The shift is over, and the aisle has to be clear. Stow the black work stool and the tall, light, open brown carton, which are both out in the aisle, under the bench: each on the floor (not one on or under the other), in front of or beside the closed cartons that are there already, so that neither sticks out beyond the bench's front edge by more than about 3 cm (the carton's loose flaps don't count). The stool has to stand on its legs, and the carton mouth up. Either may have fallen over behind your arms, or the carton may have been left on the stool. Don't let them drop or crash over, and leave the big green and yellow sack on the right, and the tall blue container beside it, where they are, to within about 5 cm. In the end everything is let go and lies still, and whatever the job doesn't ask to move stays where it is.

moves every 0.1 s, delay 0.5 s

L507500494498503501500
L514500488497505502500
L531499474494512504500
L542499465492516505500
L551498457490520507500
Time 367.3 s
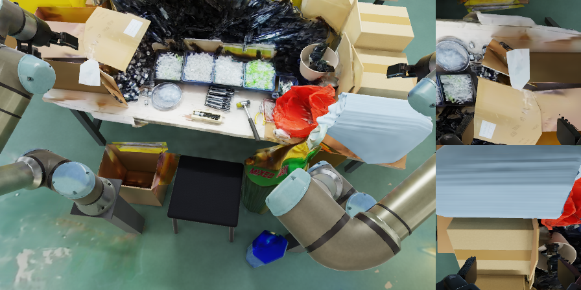C564 R646667392509586551401503513087 L381669422506587550401500512088

L550499455490520507500
L550498453491521507500
L549498453491521506500
L548497452491521506500
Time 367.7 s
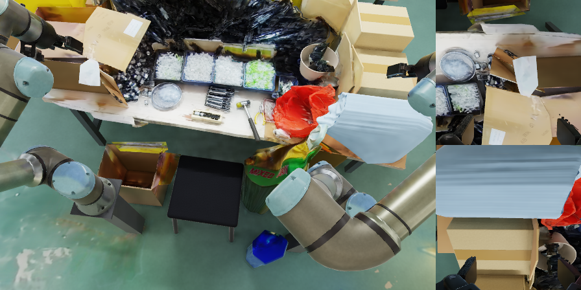C564 R646667392509586551401503513087 L392670412508591541404496527088

L547498451492521506500
L546498450493521506500
L546498449493521506500
L544497448494520506500
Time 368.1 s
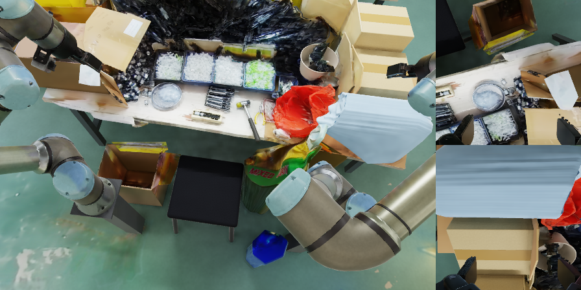C564 R646667392509586551401503513087 L408669398509595529413493549088

L543498447494520506500
L541497446496520505500
L540497445496520505500
L538497443497519504500
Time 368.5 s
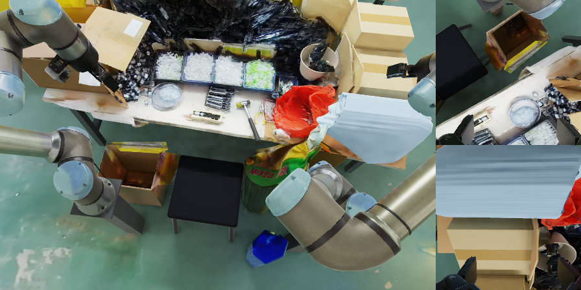C564 R646667392509586551401503513087 L427668378508598516431493573088

L537497443497518504500
L535497442497518504500
L534497442498518503500
L533497441499518503500
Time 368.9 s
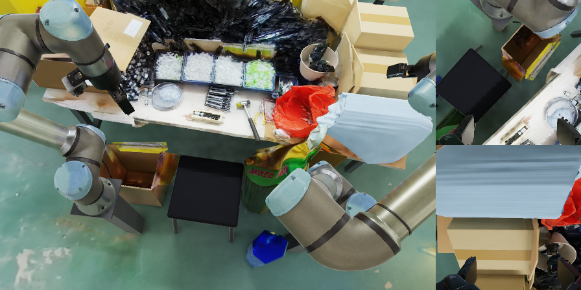C564 R646667392509586551401503513087 L440668361505599510449494586088

L532497440499518502500
L531498439499518502500
L529498439499518501500
L526499443500516501500
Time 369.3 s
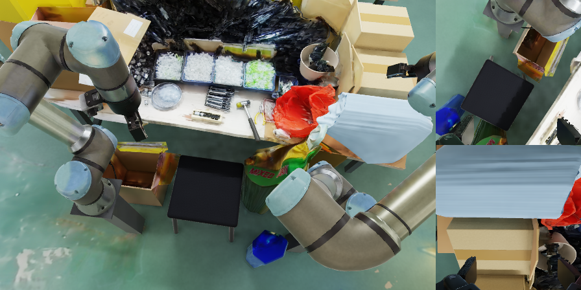C564 R646667392509586551401503513087 L455667338502600505473495596088

L524498448500515501500
L519499458500511501500
L515499465499510500500
L509500477500506500500
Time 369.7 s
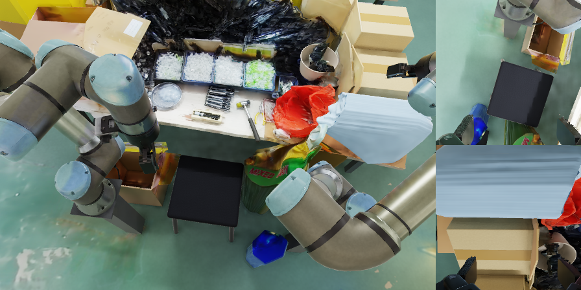C564 R646667392509586551401503513087 L466666317501600504495496600088

L506500484500505500500
L503499493
L502500497
hold
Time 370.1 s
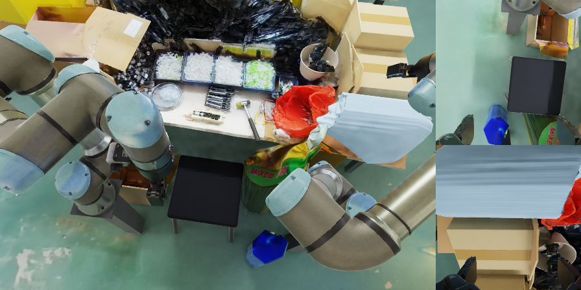C564 R646667392509586551401503513087 L472666303500600504508496600088

hold
hold
hold
L502509499502500501500
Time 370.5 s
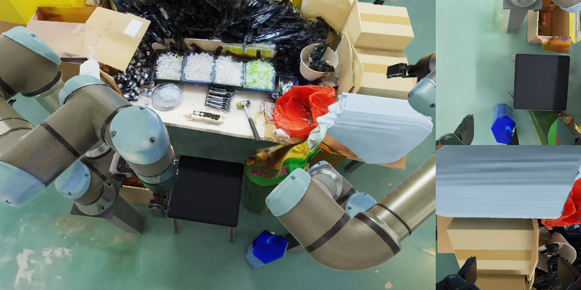C564 R646667392509586551401503513087 L474666299500600504512496599088

L505518498505499502500
L511539496512499504500
L515553494516499505500
L516565493519499506500
L516566493519498506500
L515567494520497506500
L515567494520497505500
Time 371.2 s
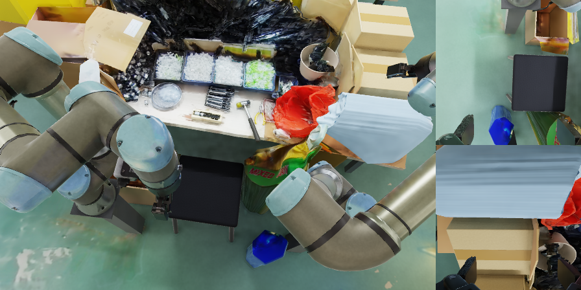C564 R646667392509586551401503513087 L476671299498600509512491599088

L514567495520498504500
L514567494519498503500
L512567495519498503500
L511567495519497502500
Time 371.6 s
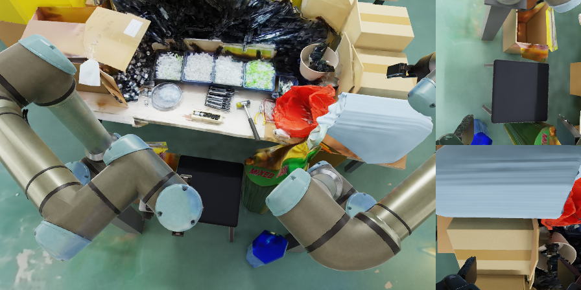C564 R646667392509586551401503513087 L482698296489593535511466593088

L510567496519498501500
L510567497519498501500
L509568498519499500500
L509568498519499500500
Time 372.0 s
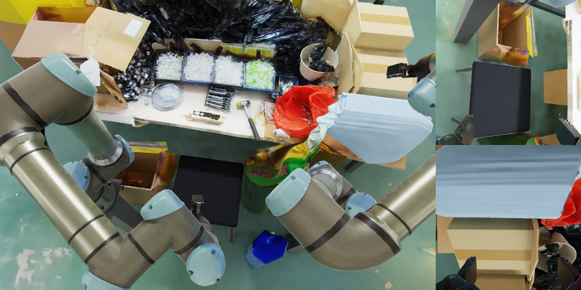C564 R646667392509586551401503513087 L487722294484581556510445583088

L508568498519499498500
L507567498518499498500
L506567499518500497500
L506567499518501498500
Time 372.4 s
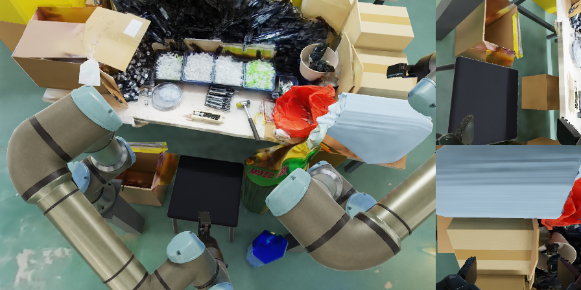C564 R646667392509586551401503513087 L491746294481566573509427568088

L504568501518502497500
L504568501517502497500
L502568502517503497500
L503568502517504497500
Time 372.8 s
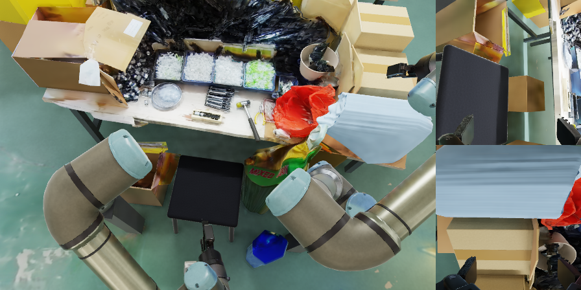C564 R646667392509586551401503513087 L493770293482548586507413550088

L501568504517505497500
L501568504516505496500
L499563505514505497500
L499558505513505497500
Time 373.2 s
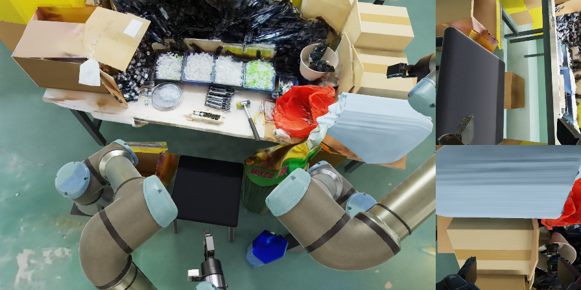C564 R646667392509586551401503513087 L495792294485531594505406532088

L499546505510505498500
L499538504509504498500
L499524503506503499500
L499517502504502500500
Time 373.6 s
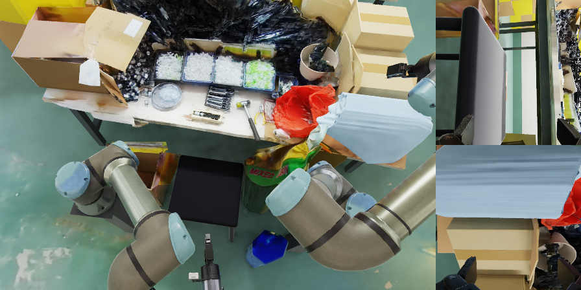C564 R646667392509586551401503513087 L495816295491512599502401512088

L499507500
L499503500
hold
hold
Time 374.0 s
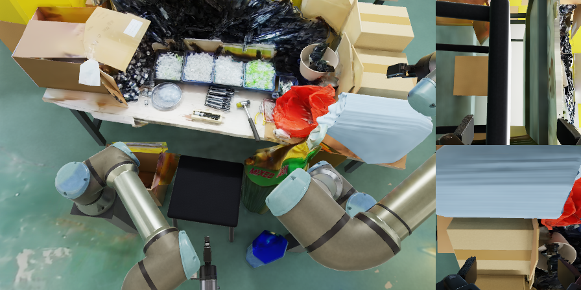C564 R646667392509586551401503513087 L495830297496501600500400501088

hold
L500502510
L500504520
L500505533501499500500
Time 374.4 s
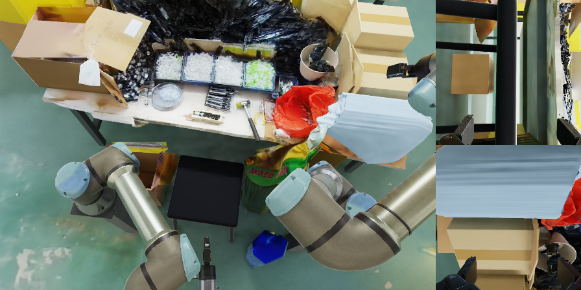C564 R646667392509586551401503513087 L495832297497500600501400500088

L501505538
L501504540
L501503539
L501500533
L501498529
L500498521
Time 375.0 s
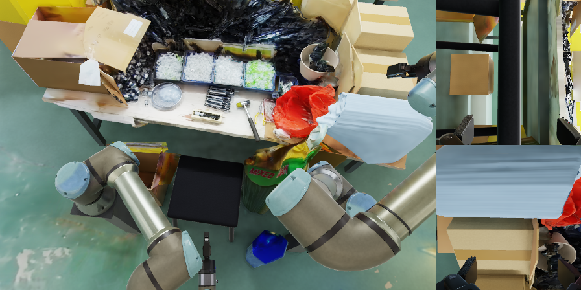C564 R646667392509586551401503513087 L494834308497499600501400499088

L501499517
L501499510
L501499508
L501498503500500499460
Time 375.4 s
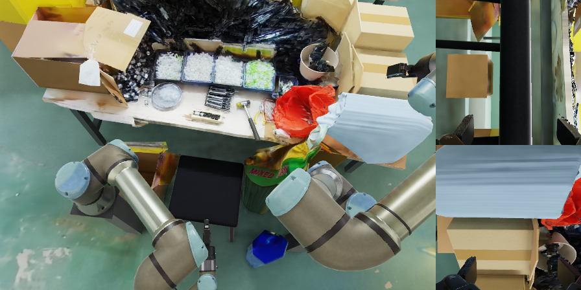C564 R646667392509586551401503513087 L494835319497499600501400499088

L501499501500500499460
L501499499500500499460
L501499500499500500460
L501499500499500500460
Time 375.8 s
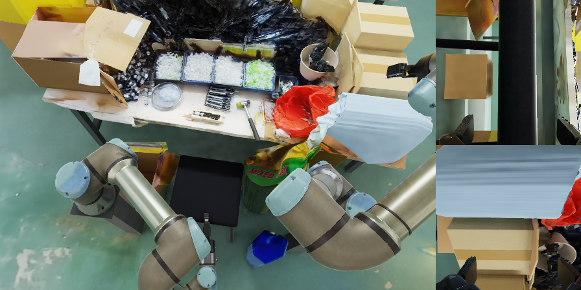C564 R646667392509586551401503513087 L494835324497499600501400499088

L501499500500500500460
L501499500500500500464
L501499500500500500464
L498496501500500500464
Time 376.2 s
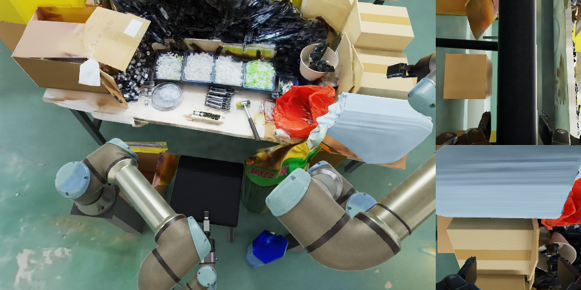C564 R646667392509586551401503513087 L494835325497499600501400499045

L498491499
L496483499
L495479499
L495479500
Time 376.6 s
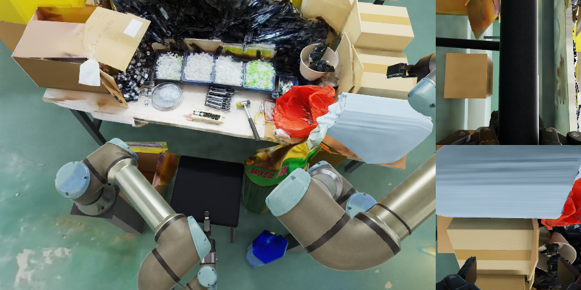C564 R646667392509586551401503513087 L494834325497499600501400499037

L496482500
L498489499
L499495499
hold
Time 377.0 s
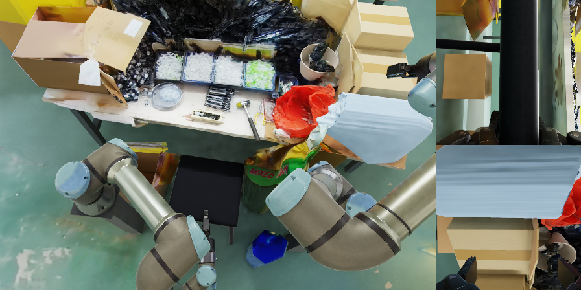C564 R646667392509586551401503513087 L493829325497499600500400499037

hold
hold
L500499505
L501499510
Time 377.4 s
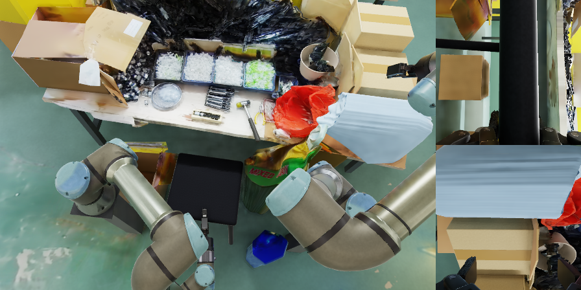C564 R646667392509586551401503513087 L492826325497499600500400499037

L502499525
L504499535
L504499553
L506499561
L506499570
L508499570
L508499572500499501490
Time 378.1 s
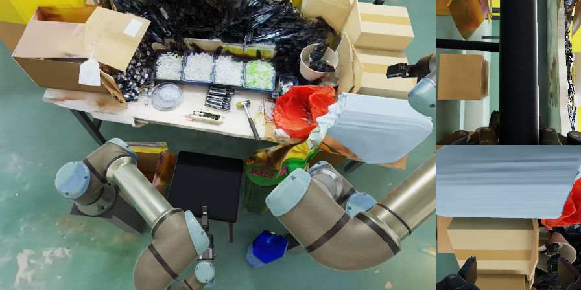C564 R646667392509586551401503513087 L492826332497499600500400499037

L509499572
L509499572500498501490
L509500571
L510500571
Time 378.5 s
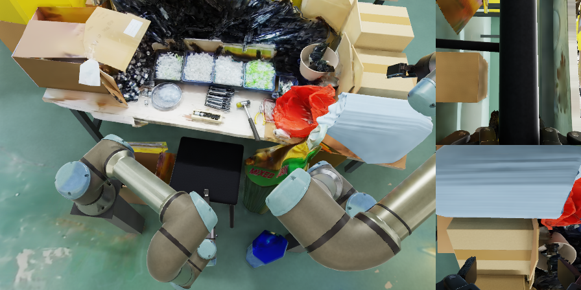C564 R646667392509586551401503513087 L494825355497499600500400499037

L511501571499499499490
L511502571
L511503571500498500490
L511504565
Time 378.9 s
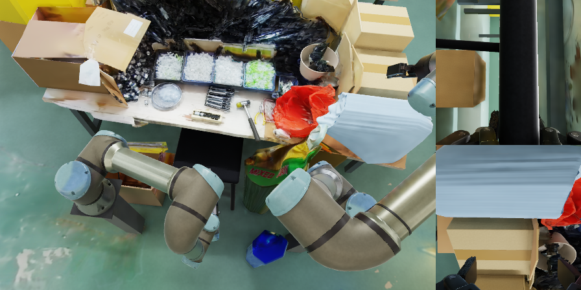C564 R646667392509586551401503513087 L497825381495499600501400499037

L509506560
L505506547
L505506538
L502506519
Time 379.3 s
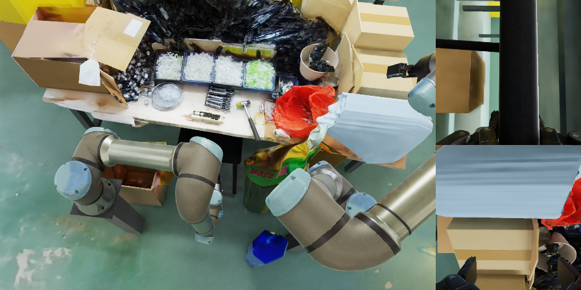C564 R646667392509586551401503513087 L501826406494500600501400500037

L501506509
L499504500
L500502500
hold
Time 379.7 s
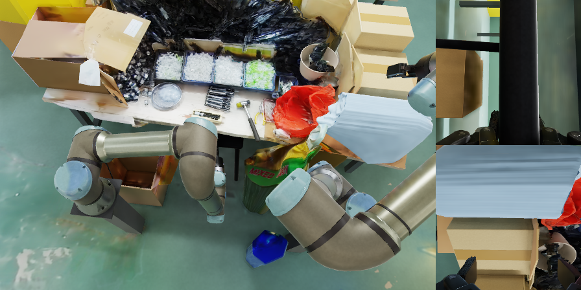C564 R646667392509586551401503513087 L503827425493499600501400499037

hold
L500502500
L500503500
L500503500
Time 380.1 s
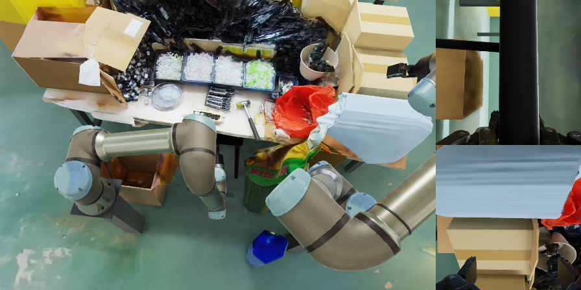C564 R646667392509586551401503513087 L503828427493499600501400499037

L500503500
L500503500
L500503500
L500502500
L500502500
L500503500
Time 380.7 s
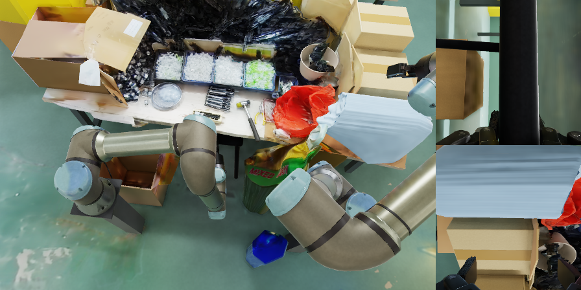C564 R646667392509586551401503513087 L503830427493499600501400499037

L500503500
L500503500
L500503500
L500503500
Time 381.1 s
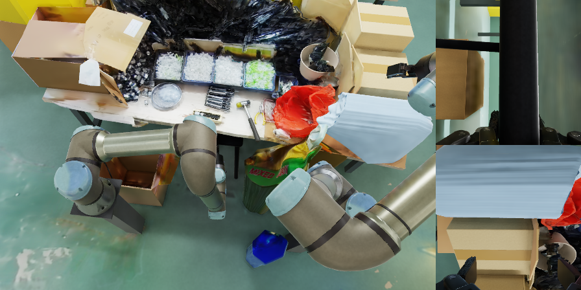C564 R646667392509586551401503513087 L503830427493499600501400499037

L500503500
L500503500
L500503500
L499503500
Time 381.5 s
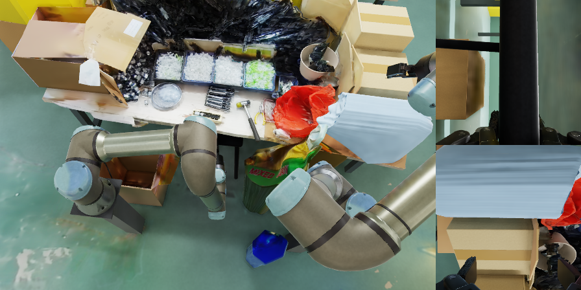C564 R646667392509586551401503513087 L503831427493499600501400499037

L499503500
L499503500
L500503500
L499503500
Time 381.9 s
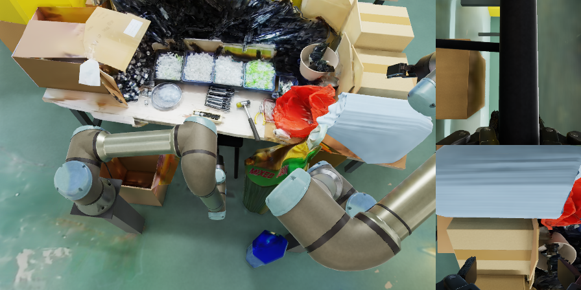C564 R646667392509586551401503513087 L503832427493499600501400499037

L499502500
hold
hold
hold
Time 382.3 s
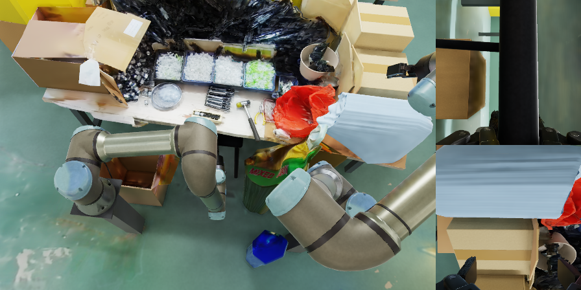C564 R646667392509586551401503513087 L503833427493499600501400499037

L500501500500500500538
L500501500500500500538
L500500500500500500538
L500500500500500500529
L500500499500500500517
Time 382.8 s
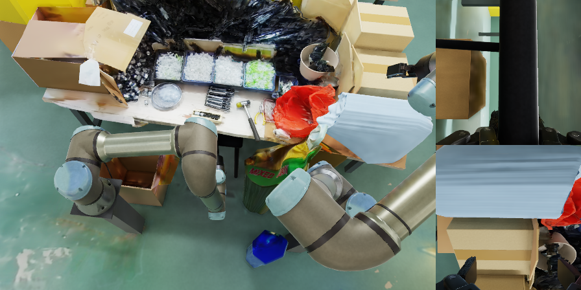C564 R646667392509586551401503513087 L503833427493499600501400499036

L500500499500500500505
L501499492
L501499486
L502499469
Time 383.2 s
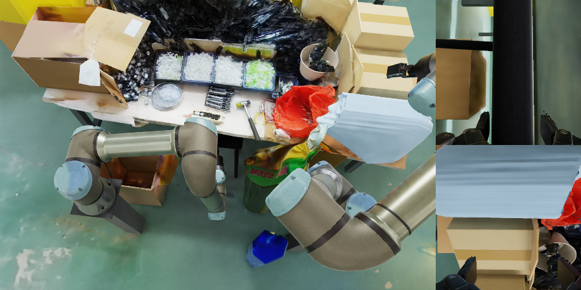C564 R646667392509586551401503513087 L503834427493499600501400499070

L502499457
L494498450500496495500
L485497454500491490500
L466495461501483481475
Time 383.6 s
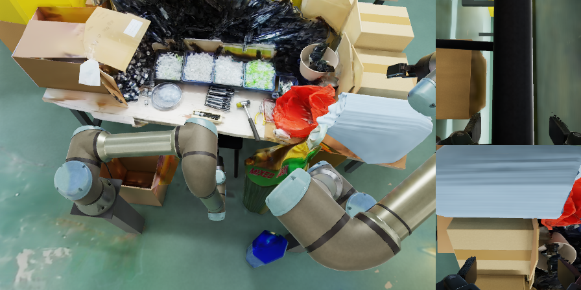C564 R646667392509586551401503513087 L503834425493499600502400499074

L454493466502477476475
L443492469503472470476
L441493470504471469492
L441495469506470469500
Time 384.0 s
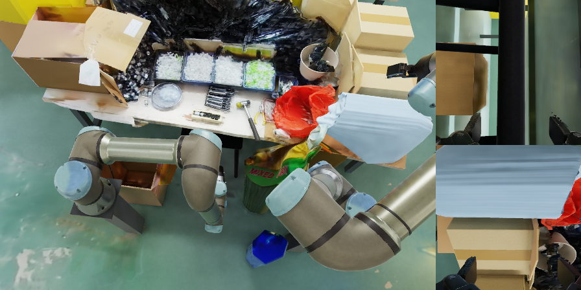C564 R646667392509586551401503513087 L500833407486500599494400499074

L442495469507470470500
L444496468508469470500
L443496468509469470500
L446498467511469471500
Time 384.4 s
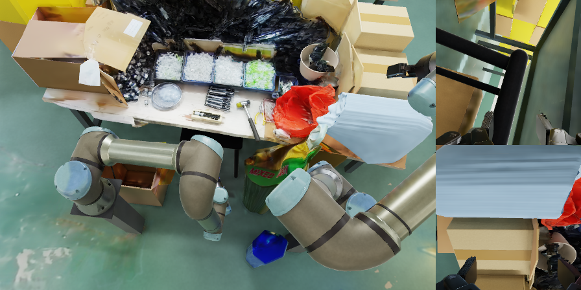C564 R646667392509586551401503513087 L480831396455506589462409486049

L447499467512469472500
L449500467514469473500
L449500467514468473500
L451501467516468475500
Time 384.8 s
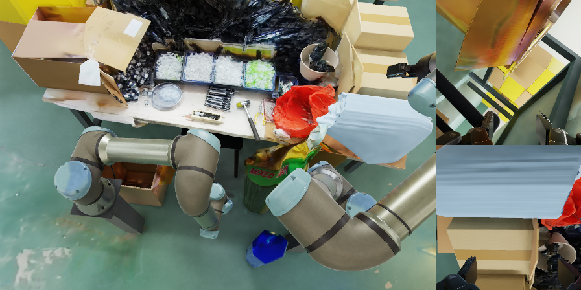C564 R646667392509586551401503513087 L462830385431517570443427462049

L452502467517468476500
L456504470517470479500
L459504473516472481500
L468505479513477486500
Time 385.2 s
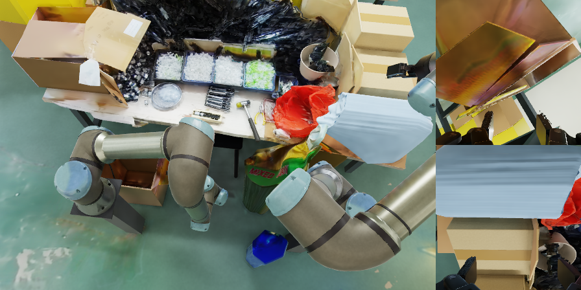C564 R646667392509586551401503513087 L440830372416536541446460426049

L474504482511480489500
L484504488507487493500
L488502492505491495500
L496501497502496498500
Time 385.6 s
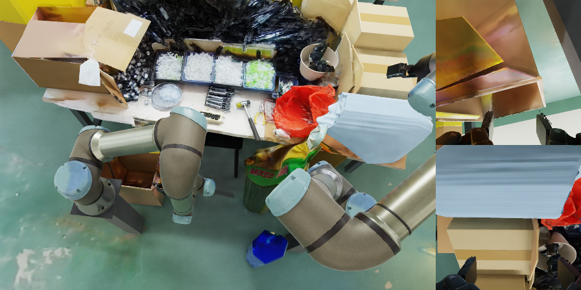C564 R646667392509586551401503513087 L424832361416551519472489405049

L498500499
hold
hold
hold
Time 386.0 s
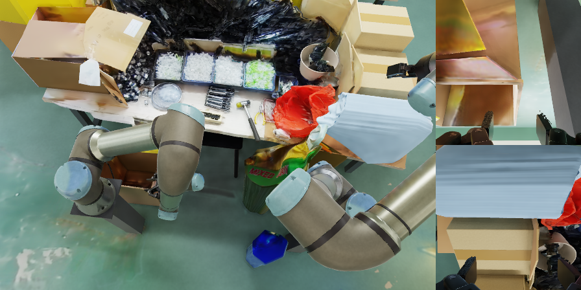C564 R646667392509586551401503513087 L419833357419557511486500401049

hold
L492505501
L484511501
L473518502
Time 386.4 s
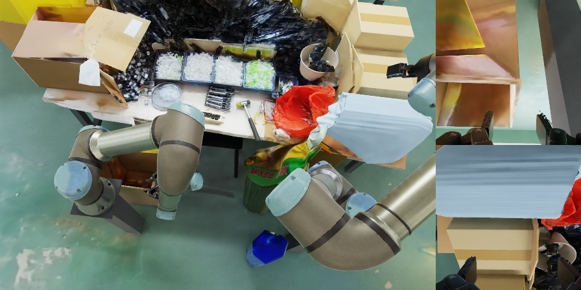C564 R646667392509586551401503513087 L418833357419557510488500401049

L469521503
L466521504
L467521504
L472518504
L476516503
L482512503
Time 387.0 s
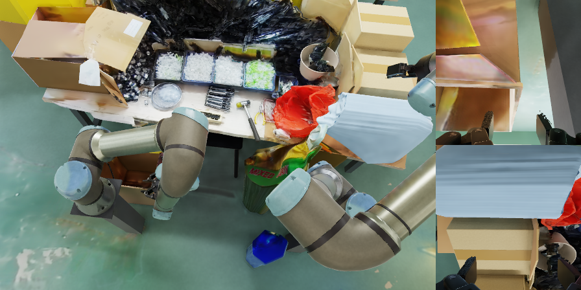C564 R646667392509586551401503513087 L409839357419558510488500401049

L485509502
L490506502
L492504501
L495502501501500500460
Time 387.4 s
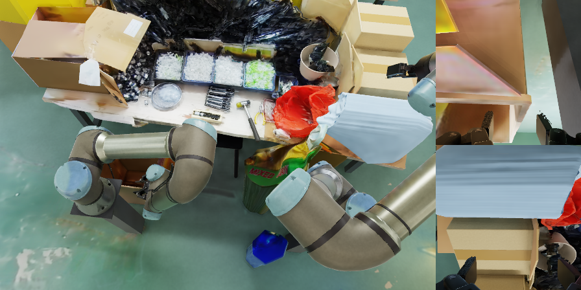C564 R646667392509586551401503513087 L401845358419558510488500401049

L497500500501500500460
L498500500501500500460
L499500500500500500469
L499500500500500500484
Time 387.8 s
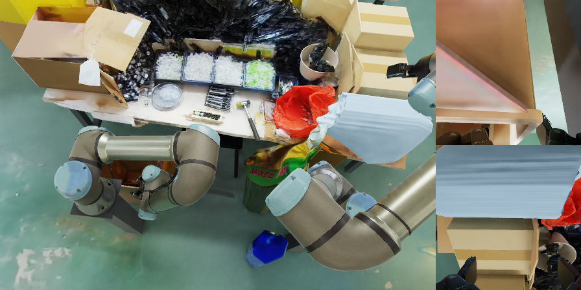C564 R646667392509586551401503513087 L397848359419558510488500401048

L499500501500500500493
L499500501500500500493
L499500501500500500493
L500496500502500501493
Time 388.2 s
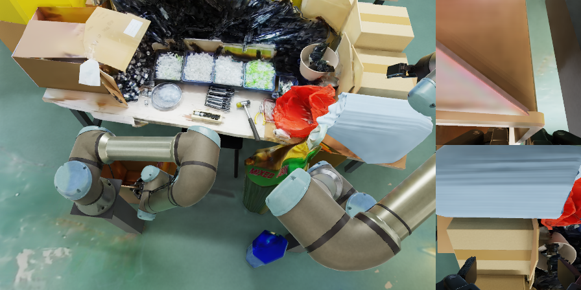C564 R646667392509586551401503513087 L396848359419558510488501401008

L500492500504500502493
L500485500506500503493
L500482500507501503493
L500482501507501503493
L500485501507501503492
L500491500504500502492
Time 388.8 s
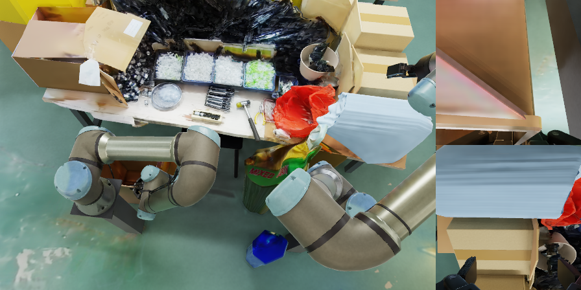C564 R646667392509586551401503513087 L396847359418557511489503401007

L500496500
hold
hold
hold
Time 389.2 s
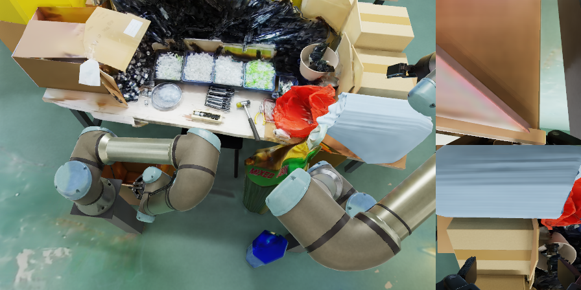C564 R646667392509586551401503513087 L396842359416552516488511401008

L499499504
L497498509
L492497521500502500492
L488496530
L484495546500504499492
L481495554501505500492
L481496563501508499492
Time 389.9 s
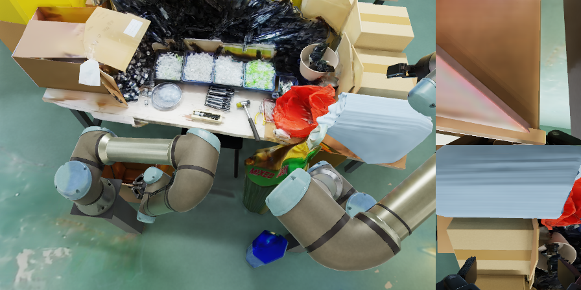C564 R646667392509586551401503513087 L396841360416551517487512402008

L481497565501508500492
L482499567500509500492
L484500567500509500492
L489504568500510499492
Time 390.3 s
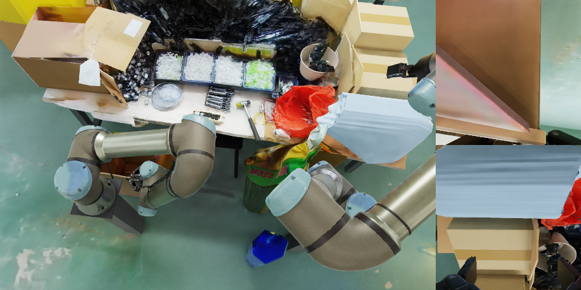C564 R646667392509586551401503513087 L390839375417552521483512402008

L488504568500509500492
L490507568499509501492
L491508568499509501492
L494511559499508501492
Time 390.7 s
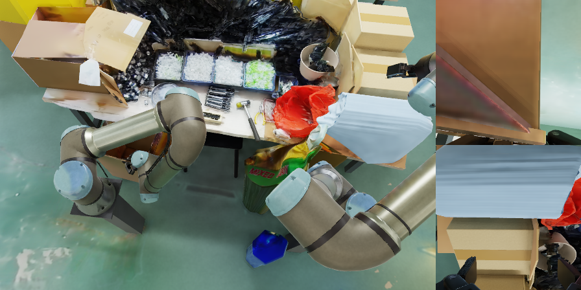C564 R646667392509586551401503513087 L383839401421552531471513405008

L495511551500507500492
L496511534500504500492
L497510524500503500492
L499508510
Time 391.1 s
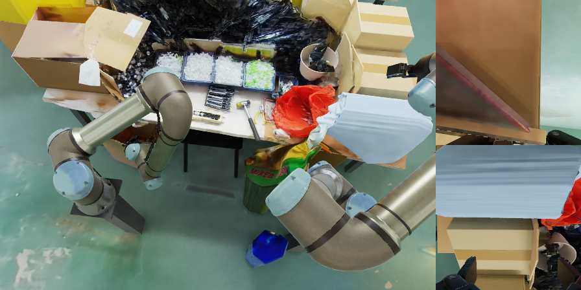C564 R646667392509586551401503513087 L380841423424552539462512408008

L500506504
L499503500
hold
hold
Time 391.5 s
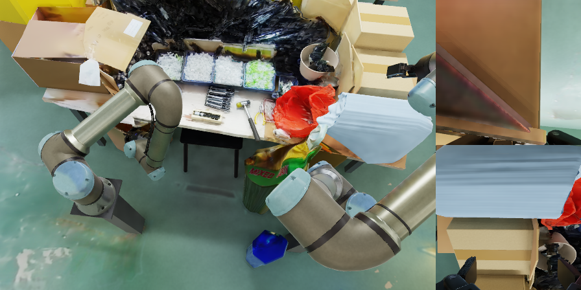C564 R646667392509586551401503513087 L378844437426552543456512411008

hold
L500501500
L500502500
L500503500
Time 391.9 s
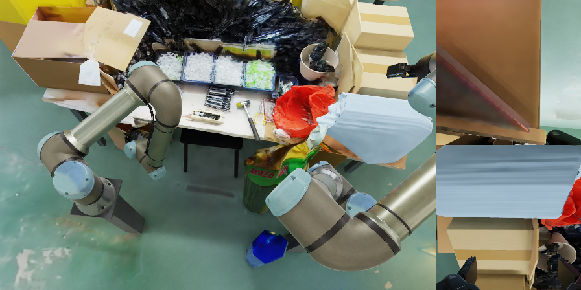C564 R646667392509586551401503513087 L378846438427552544455512411008

L500503500
L500503500
L500502500
L501502501
L500502500
L500502500
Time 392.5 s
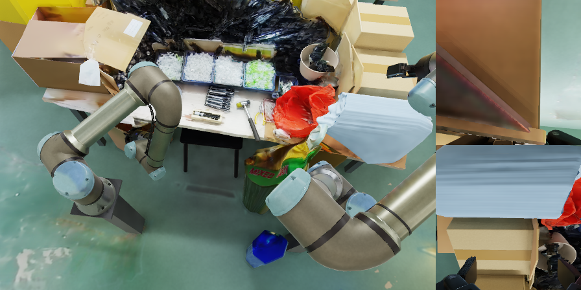C564 R646667392509586551401503513087 L378847438427552544455512411008

L499503499
L500503500
L500503500
L500500500
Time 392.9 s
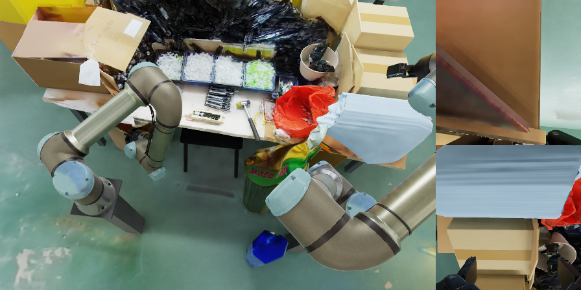C564 R646667392509586551401503513087 L378847438427552544455512411008

hold
L500499500
L501498499
L501498499
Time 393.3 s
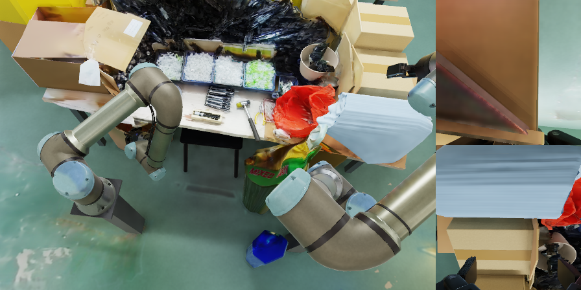C564 R646667392509586551401503513087 L378848438427552544455512412008

L501498499
L502498500
L502499500
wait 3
L500500500500500500540
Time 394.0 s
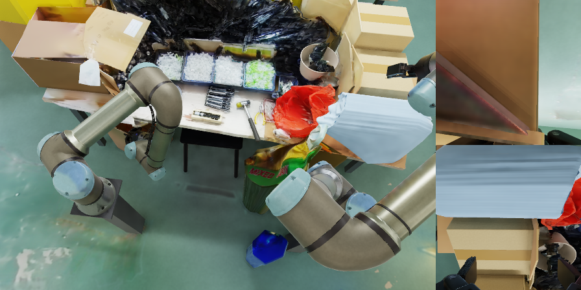C564 R646667392509586551401503513087 L378847438427552544455512411008

L500500500500500500540
L500500500500500500540
L500500500500500500530
L501499500500500500518
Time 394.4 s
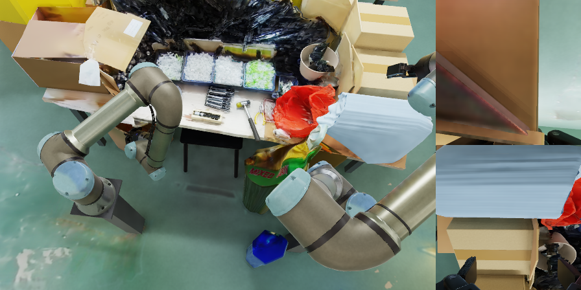C564 R646667392509586551401503513087 L378847438427552544455512411008

L501499500500500500506
L505496497
L508494494
L520485487
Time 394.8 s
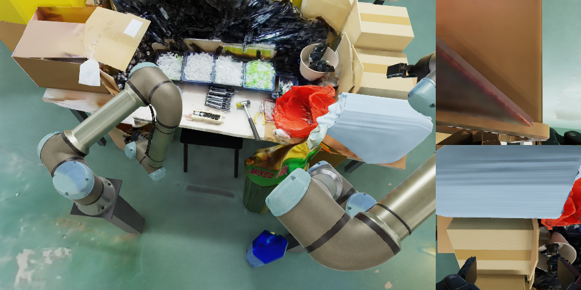C564 R646667392509586551401503513087 L378847438427552544455512411048

L529479482
L535475478
L533477479
L527481483
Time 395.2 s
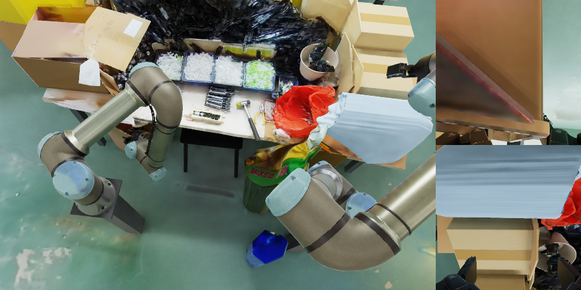C564 R646667392509586551401503513087 L380846437427552544455512411051

L522484486
L514489491
L510492493
L504497497
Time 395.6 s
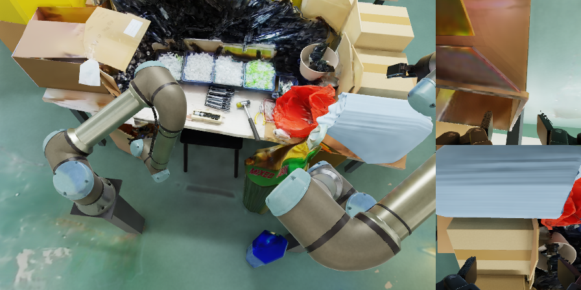C564 R646667392509586551401503513087 L392838430427552544455512411051

L501499498
hold
hold
hold
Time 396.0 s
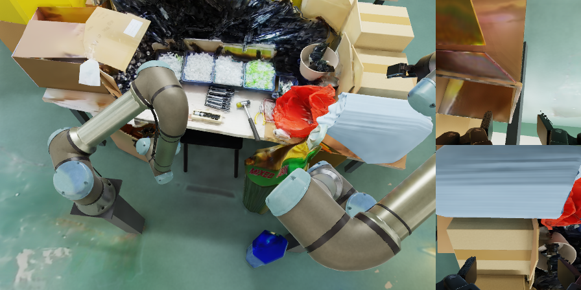C564 R646667392509586551401503513087 L397834427427552544455512411051

hold
hold
hold
hold
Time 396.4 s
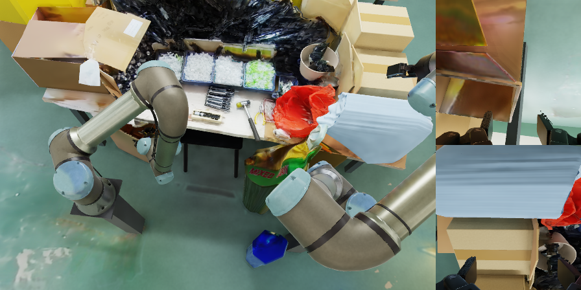C564 R646667392509586551401503513087 L398834427427552544455512411051

hold
hold
hold
hold
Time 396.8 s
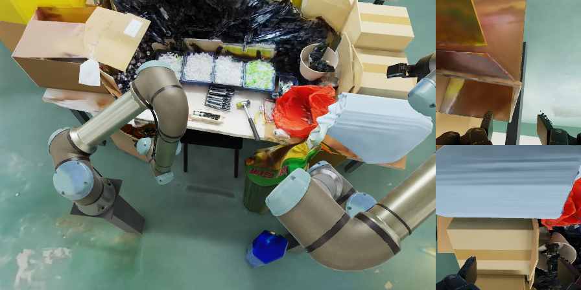C564 R646667392509586551401503513087 L398834427427552544455512411051

hold
hold
hold
hold
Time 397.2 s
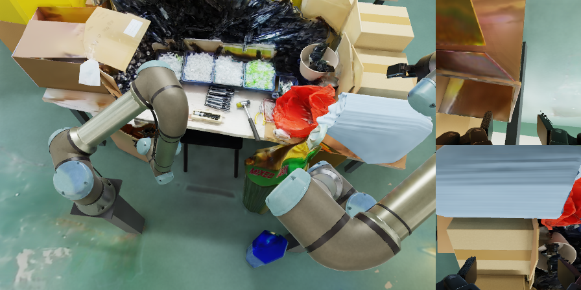C564 R646667392509586551401503513087 L397834426427552544455512411051

done
